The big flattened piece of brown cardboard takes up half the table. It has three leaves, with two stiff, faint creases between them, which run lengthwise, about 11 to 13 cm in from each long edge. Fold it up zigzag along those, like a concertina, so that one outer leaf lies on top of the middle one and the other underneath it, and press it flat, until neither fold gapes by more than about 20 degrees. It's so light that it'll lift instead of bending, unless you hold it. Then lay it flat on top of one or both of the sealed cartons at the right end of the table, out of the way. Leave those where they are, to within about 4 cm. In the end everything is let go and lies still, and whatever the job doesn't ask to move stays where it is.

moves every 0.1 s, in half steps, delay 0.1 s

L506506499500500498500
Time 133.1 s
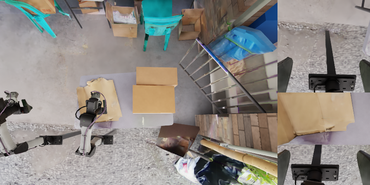C582 R429790260498589546600502500087 L291788261500588547600499502087

L510510500499500496500
L525524498497498491500
L539530496496496487500
L559544495495496481500
L572546495498494475500
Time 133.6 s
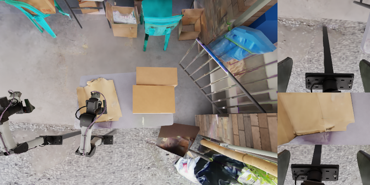C582 R429790260498589546600502500087 L294794261503590543600496503087

L584554494499492469500
L590558495499490465500
L599566499497488463490
L605570502498488461490
L613574503496486457484
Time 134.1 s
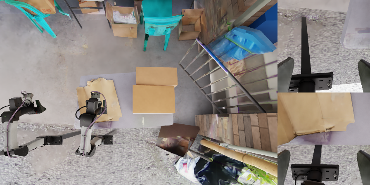C582 R429790260498589546600502500087 L309811258516592535598481506081

L615574505497486455490
L618572508497484455484
L620570510497484453489
L620568512497484453483
L617568514497484453489
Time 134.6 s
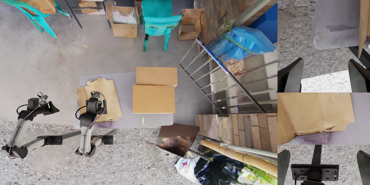C582 R429790260498589546600502500087 L329831256534590528591461515056

L613566517495486455484
L609566516493488454490
L601558517494488459494
L595550514496488461500
L585536515497490465500
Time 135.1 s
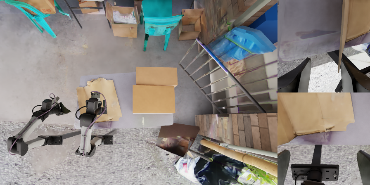C582 R429790260498589546600502500087 L347849255551583525579444524039

L575530515497492467500
L557516513498494473500
L545508509499496478500
L532498505500498484500
L522496501498500488500
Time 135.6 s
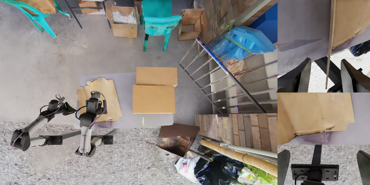C582 R429790260499589546600502500087 L357856256560576527570435528039

L515496496497500491500
L511498492495502493500
L510500489495502493500
L510500489495502495500
L508502489495502495500
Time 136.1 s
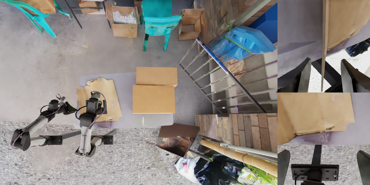C582 R429790260499589546600502500087 L358855257562574528568432528039

L505502493
L503502494
hold
hold
hold
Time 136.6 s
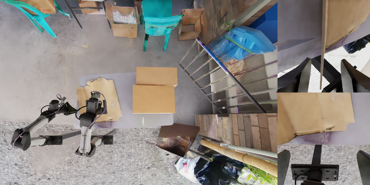C582 R429790260499589546600502500087 L359856256563573526567432529039

hold
L506510503
L512520504
R495508503498500502500 L519534507
R493518505 L525542512
R484540514491498503493 L535548521
R477558521489496506493 L542550529506496503500
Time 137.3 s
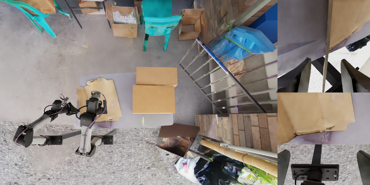C582 R428792260498590544600502500086 L363862255564573522567432530039

R465576531487494508480 L541544536508494503500
R460592538484494510484 L536530544512494502500
R452608547482492511476 L525508550514492500500
R446618553480492513485 L517492551516492500500
R441628556480492515476 L510484544514492500462
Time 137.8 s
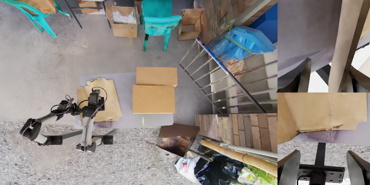C582 R422810265493595530600506505056 L369871255564575520568434531039

R437634557479490517485 L506488539512494502462
R435636555479492519476 L505488535510494501481
R433638555479492519485 L498496528505494505500
R434638549479492519477 L491500523503494507500
R435636545479492519486 L489502519503494507500
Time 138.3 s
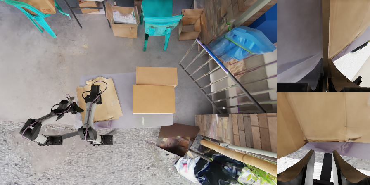C582 R413839274485598512599514510020 L371869258566572523567431527003

R440628537481492519484 L473504518501496506497
R444622534481494517492 L458502524
R451602531487494516500 L432502532501500504497
R457588532492496515500 L418500532501504504497
R466568523496498512500 L413498527501510504497
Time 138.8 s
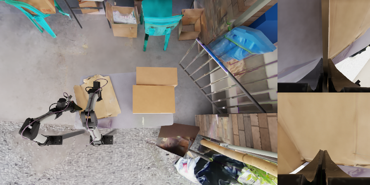C582 R405866280478597497597523512000 L365869263563573526566431530003

R473556518499498510500 L416498520500516502497
R478546509499500508500 L423496515502520500497
R481542503499500508500 L430496510502522498497
R482540497497500508500 L449496500502522498497
R483542489493500507500 L464496495502520498497
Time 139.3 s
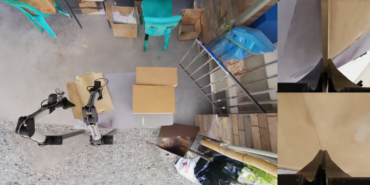C582 R403877285476597498596524513000 L348869271561574526568433531003

R484540483491500505500 L483496489503520496497
R485538480491500505500 L494496487503516496497
R485532480491500505500 L500498486503514496497
R485526480491500505500 L502496486503514496498
R487520480491500505500 L502496486503514496498
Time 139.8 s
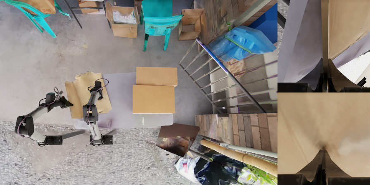C582 R403882285475597500596524513000 L344869272562575524569434529003

R487516478489500504500 L502496486503514496498
R487512478489500504500 L501496490503512496498
R487512478489500504500 L503498490503510496498
R487512478489500504500 L503498490503510496498
R489512478489500504500 L505498493503508496498
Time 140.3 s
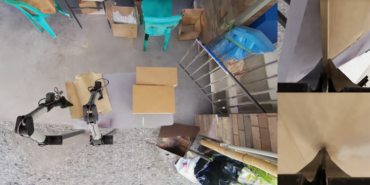C582 R402883285475597500596525513000 L344868271563574523569433527003

R489512480489500504500 L505498493503506496498
R492510483491500503500 L505496497
R494508485494500501500 L506496499
R494506485494500501500 L506496499
R496506485494500501500 L506496499
R496506485494500501500 L506496499
R496506485494500501500 L506496499
R496506487494500501500 L506496499
R496506487494500501500 L504496499
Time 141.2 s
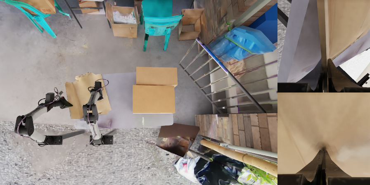C582 R402884285474596498596526513000 L343869270563574522569433527003

R496506487494500501500 L504496499
R496506487494500501500 L504498499
R496506487494500501500 L504498499
R496506487494500501500 L504498499
R496506487494498501500 L504490499
R496506487494498501500 L504484499503500496497
R496508487494496501500 L505466497505500493497
R496508487494494501500 L505450497510498489497
R496508489495490503500 L508432499512496488497
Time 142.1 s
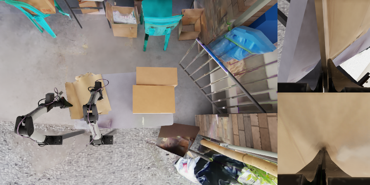C582 R401884284473596497596527513000 L343868270564573523569432525004

R497506491495488505500 L510420503514496486497
R497506493497486510500 L519410509515494482496
R497506493496486514500 L525404512517494478496
R499506494495486518500 L540398518520496477496
R499506496495486519500 L555396522522496473496
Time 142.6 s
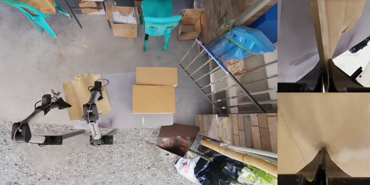C582 R401884283471595494594530516000 L345856269569567529564426519005

R501506496494488525500 L574400529523498471496
R501506496496490530500 L590402536525500467496
R501506496494492538500 L605420542525502467496
R499506496493492545500 L611438545523502469496
R499504496490492551500 L608460547518504474496
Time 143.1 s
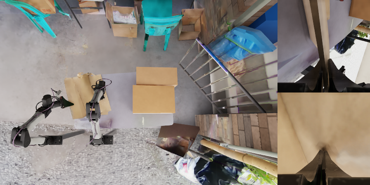C582 R401884283455589489587546516000 L359842272578551536552415506005

R499506496492492553500 L604478550514504476496
R499506496495492550500 L600494549511504479496
R499504496497492544500 L594504548509502481496
R499504496501490533500 L579512542506500485496
R499506496505490523500 L565516538504500486496
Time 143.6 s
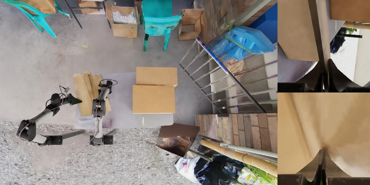C582 R401884283430569483569572509000 L378841278587536534540409493005

R498506498506490513500 L550516534502498488496
R502506498507490505500 L540516530501496490496
R523486511512496500500 L532516529499496492496
R541466520517504496500 L530516529499494492496
R578420532521516493500 L528518527499494494496
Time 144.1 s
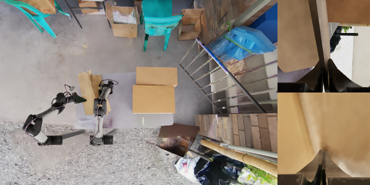C582 R400883283424563481563578508000 L386844281590529532534407488005

R609376543528526488500 L524520526497494495496
R641334547535538483500 L520524529494490497496
R649302545539544482500 L512532540492484501497
R626312523531542482500 L509540548489480504497
R597340502520536485500 L511548550487480506497
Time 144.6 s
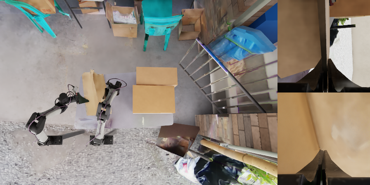C582 R419866288426567505567574504000 L391844280594523525528406481003

R566374490509536493500 L522570556484480510497
R548392487504536501500 L532592559484480512497
R537390497507538509500 L543626563483480518497
R535378511516542517500 L547656566483480522497
R531368523520546525500 L537680564480478527497
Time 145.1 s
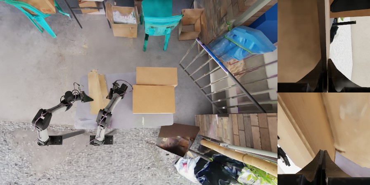C582 R429851287429567522566574489000 L401850283596521520525406479004

R528362530526546530500 L525696560477476529497
R525360536529542533500 L506692554477476531497
R523360536531540535500 L497676550479476529497
R520360531531536535500 L493644545485476522497
R518360527531530535500 L490634541487478520497
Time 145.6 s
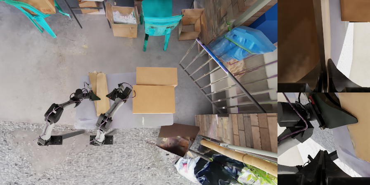C582 R431836290425550543543587475000 L410873287595527514529406484004

R517368523532524531500 L484638538489474523496
R518376517530520527500 L481638536491472523496
R515392510528518518500 L475636533490468527496
R513400508527516512500 L473634532490466529496
R511408506527512506500 L471634530489464533496
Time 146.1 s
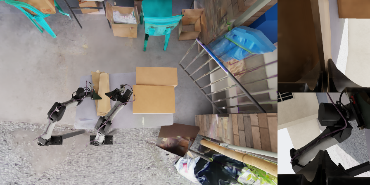C582 R431826293423532555519594471000 L412875289597522508523404483005

R513414508528512504500 L471634530487464532496
R513422506530510500500 L471632530487464532496
R511426506533510499500 L471630530487464532496
R511424506535508497514 L471604530488464527496
R512422504537508495511 L470578528489466523496
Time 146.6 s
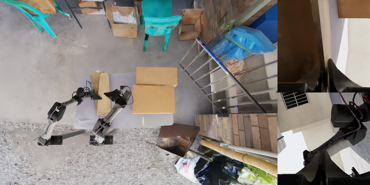C582 R430824293424525560507595470001 L412875289597522508523404483005

R510422501539506494520 L470534526488470512496
R508422499540506492510 L468488524489472506496
R507422497540504490518 L470448524488476498496
R505422497542504488512 L475406531489482490496
R503422494543502486519 L478366537492488483497
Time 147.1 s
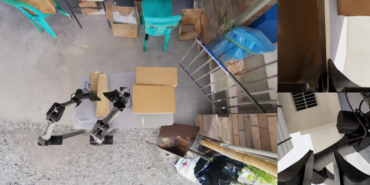C582 R428823292425518564501597474029 L409874285597523508524404486004

R503424492541502486512 L478336537493490479497
R505424493541502484507 L472310528489494476497
R505426491539502484500 L462300523485498476498
R505426491537502483500 L454306511481502477498
R507428493535502483500 L449314502477506478498
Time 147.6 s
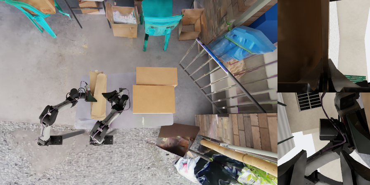C582 R427822291425512566498598480043 L407848279599511496510402482003

R509430495533500483500 L450334499474506484498
R511434496531500482500 L454346497474504486498
R511436496529502482500 L463376507473498490498
R510436498529502482500 L469400516475494494498
R510436498529502482500 L479430531476486498498
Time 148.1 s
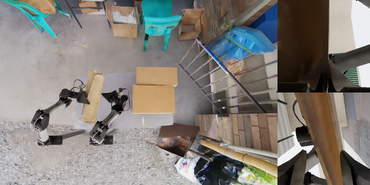C582 R427821290425511565498598482043 L400823271598500478497401484003

R506442499527502484500 L484450540476480500498
R506456499520502487500 L489456547478476501498
R506474501513502492500 L490458551480474499498
R508490501 L492460551482472499498
R506498503 L494460554482472499497
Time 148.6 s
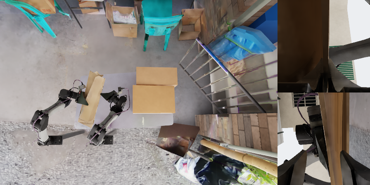C582 R427814290426508567506600494043 L399820269596499473496401487003

L497464548482474499498
L504470539484476500498
L509480532486480500498
L511488524490484500497
L509494520492488501498
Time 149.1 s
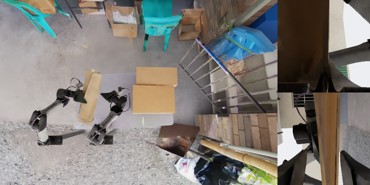C582 R427813290426508567506600495043 L397816274598498481496400491003

L506496513496492499498
L503498509
L501500504
hold
hold
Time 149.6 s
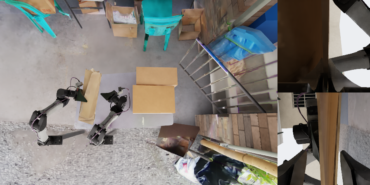C582 R427813290426508567506600495043 L398815276599498486497400495003

hold
R493504519498500500483
R486506538498500500483
R476510563500500500488
R467520582
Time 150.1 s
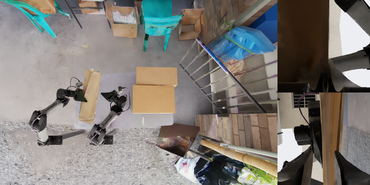C582 R427812292426508567507600496027 L398815276599498486497400495003

R458526581496502501500
R457522572496504501500
R461516557496506501500
R466518550498506502500
R481520536496506501500
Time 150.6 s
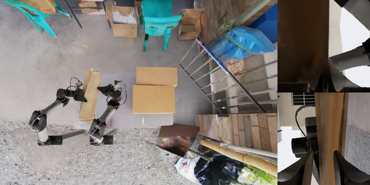C582 R419813303425507565506600496026 L398815276599497486496400494003

R492520525496506499500 L500504498
R499518518496506499500 L500504498
R498518516 L500504498
R498520514
R496520514496504499474
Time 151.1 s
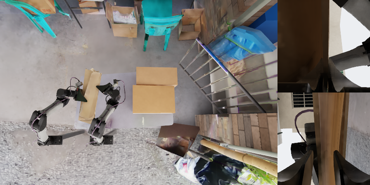C582 R417813306426508567506600496026 L398815276599497486496400494003

R496518512498502502474
R497514508498502502483 L500504500
R497512506498500500483 L502504498
R499510504498502500483 L502504498
R500508502
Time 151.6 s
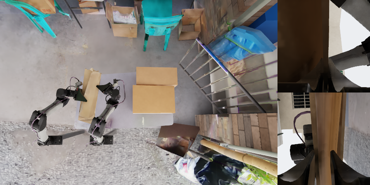C582 R417814307426508567506600495018 L397815276599497486497400494003

R502508500
R502508500
R502508500
R502508500
R502508500
R500506500
R502504500
R502504500
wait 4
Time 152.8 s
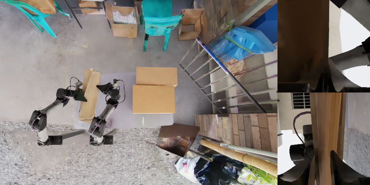C582 R417815307426508567506600495018 L397816277599498486497400495003

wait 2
L500494498502500500514
L500492498502500500510
L496492497500500500508
R499492492 L492496499
R513486492502498502490 L471496502
R527482492502502502490 L448498506493500503500
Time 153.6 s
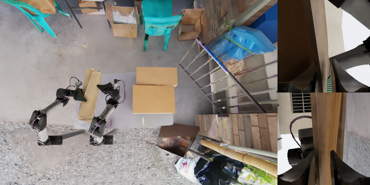C582 R417816308428509569507600493018 L397815277599497486496400491014

R544474492502504502490 L430500506491500503500
R562468491502510502490 L416502508489498504500
R576460491504514503490 L415500497487494504518
R578452490506514503490 L421492484485492504518
R594442482508522503490 L425482477486484502530
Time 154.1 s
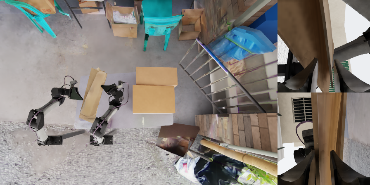C582 R427817308435510575505599491018 L385816280599497488495401488025

R611434476508528503490 L425478477486476502519
R635426464510538503490 L428478479486470502530
R647418453512546504490 L434482482486466502519
R656412443512552502490 L451488491486466502530
R679412442514562498490 L464496499486470502519
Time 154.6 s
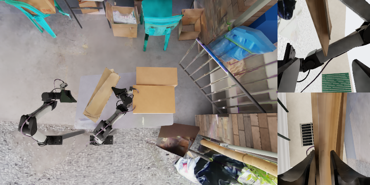C582 R449815303450510586497599487018 L372811274600497499497401487072

R730416437513580494490 L479504505486476502512
R775426434511598492490 L487512506482482501500
R712430437511574494490 L491516507480486501500
R648428456513548492490 L491514505482488501500
R659440449514548490484 L491514505482488501500
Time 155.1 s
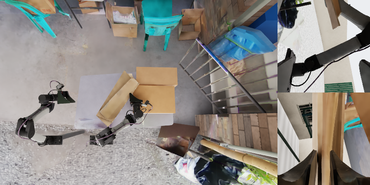C582 R487811290492510599489599489016 L370809274600496506497401485086

R686456433511554492484 L491514505482488501500
R706478418511558494487 L491510505484490502500
R694490418510552498488 L493502503488494502500
R677494423510544498488 L498498502490496500500
R671492425511542496490 L500500500494500501500
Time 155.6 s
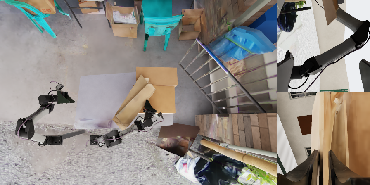C582 R524814276529510595486599494013 L368811275599497511498401490086

R663488423509540491490 L500504498
R657490424509540491490 L500504498
R636490431509534493490
R620490439509530495490
R587482456507520495490
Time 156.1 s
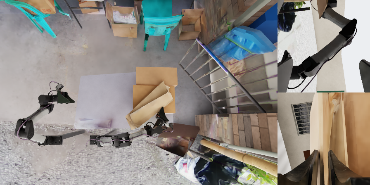C582 R555821262554510584485599499013 L368811275599498512499400493086

R564478467507514495490
R535470483507506497490
R518468491507502495490
R509466495507498495490
R507464495507498495490
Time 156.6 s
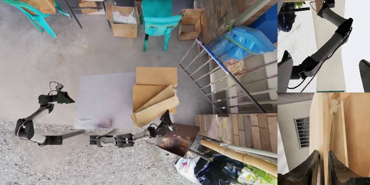C582 R564824257561510578485599500013 L368811275599498512499400493086

R507464497507498495490
R507464497507498495490
R505468497507498495490
R503478496505498497490
R498486498
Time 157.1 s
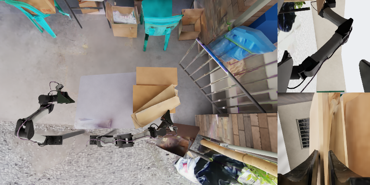C582 R566821257562508578485599502013 L368811275599498512499400493086

R498488502
R495492503
R495492503
R495494503
R498494502
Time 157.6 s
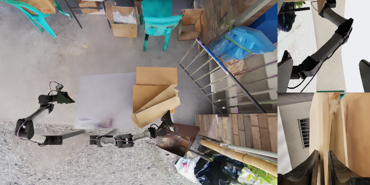C582 R566820256562507578485599503013 L368811275599498512499400493086

R498496502
hold
hold
hold
hold
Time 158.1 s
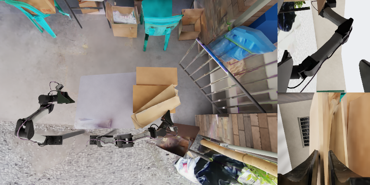C582 R565819256561506579486599503013 L368811275599498511499400493086

hold
R500502500498502500490
R500504500494506497490
R500506498489512494490
R501508496483520493490
R501510490477528492490
R500498490473534490490
R499480492472538488490
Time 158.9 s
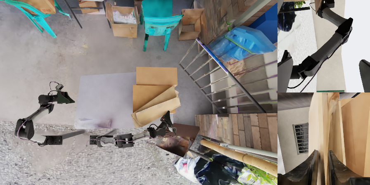C582 R566824255567510574487599498013 L368811275599498511499400493086

R501486490471542492490
R502494486474546496490
R503500482478548499490
R503506478482548501490
R504506474484546502490
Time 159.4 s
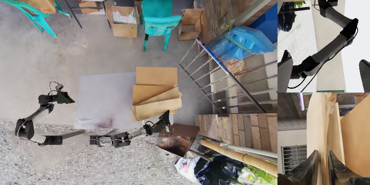C582 R566823256581514557491599489013 L368811275599498511499400493086

R504508474484542502490
R499502478486536500490
R496492483490526499490
R492498485490518499490
R492502485492514499490
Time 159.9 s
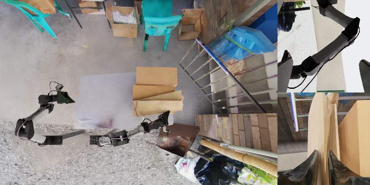C582 R567826254589518541487598486012 L368811275599498511499400493086

R490508486492512499490
R490510488492510501490
R489512490492508501490
R489512490491506503490
R489510492491506503490
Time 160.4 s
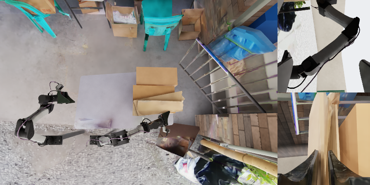C582 R567826254591516539489598486012 L368811275599498511499400493086

R489510492491506503490
R489512492491506503490
R489510492491506503490
R489510494493504503490
R490512497493502505490
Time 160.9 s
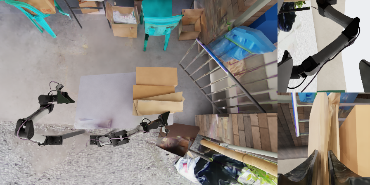C582 R567826253592516537489598486012 L368811275599498511499400492086

R492512499495500505490
R494514501495498505490
R496512501497498506490
R496512501497498506490
R496512501
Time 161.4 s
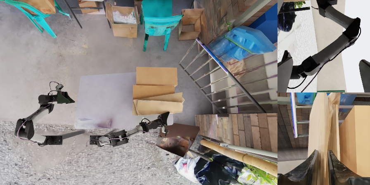C582 R566826252592516535489598484012 L368811275599498511499400492086

R498512502
R498512502
R498512502
R498512502
R498510502
R498508502
R500508502
R500508502
R500508502
R500508502
R500508502
R500506502
R500506502
R500506502
R500506502
R500506502
R500506502500500502514
R500508500500500502507
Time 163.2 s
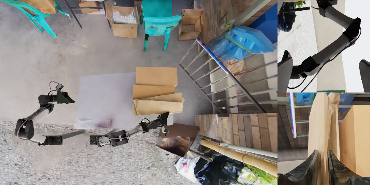C582 R566826252592517535488598483013 L368811275599498511499400493086

R500510502500500502515
R500502502502500498506
R500502498501500496505
R501500494
R498498473
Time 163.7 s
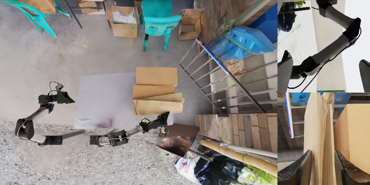C582 R566828252592520535486597483028 L368811275599498511499400493086

R497498453
R494496434501498496511
R489490426501494496511
R486464421501488492531
R484422421505480482524
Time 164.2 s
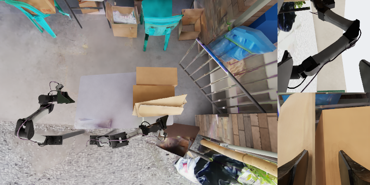C582 R563837243589529535477595481044 L368811275599498511499400493086

R487378423508476471538
R490358430510474463525
R493370454508478463515
R495392477503482466500
R499412494503488468500
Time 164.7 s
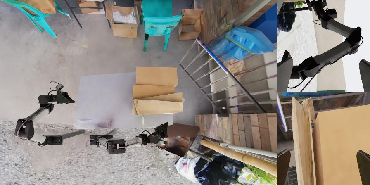C582 R560832229584530544475595482086 L368811275599498511499400493086

R503418496502494470500
R509414493503498468500
R511414492501500468500
R514412490501500466500
R514410490501500466500
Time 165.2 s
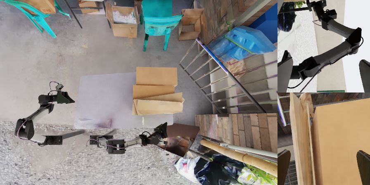C582 R558833229582531548475595482086 L368811275599498511499400493086

R513414492501500466500
R513426496502500470500
R513446494502500474500
R513464494501502480500
R511474494500502484500
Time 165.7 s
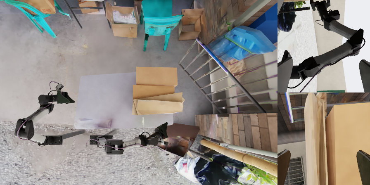C582 R558825229584524549483597482086 L368811275599498511499400493086

R509480497502502488500
R506490499501500492500
R504498499
R502504498
R502508500
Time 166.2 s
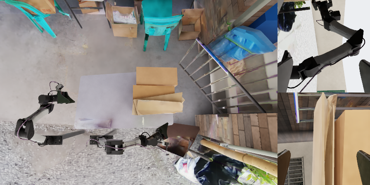C582 R560821229586517549491598482086 L368811275599498511499400493086

R500510500
R500510502
R500510502
R500510500
R500510502
R500508500
R500510500
R500510500
R502508500
R502508500
R502508500
R502508500
R502508500
R500508500
R500504500
hold
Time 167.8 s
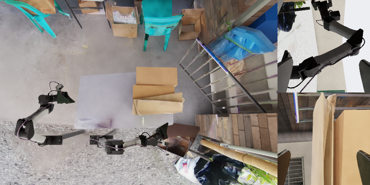C582 R560821229586517549490598482086 L368811275599498511499400493086

hold
hold
hold
hold
hold
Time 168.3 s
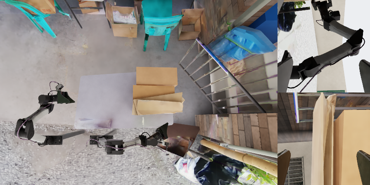C582 R560821229586517549490598482086 L368811275599498511499400493086

done
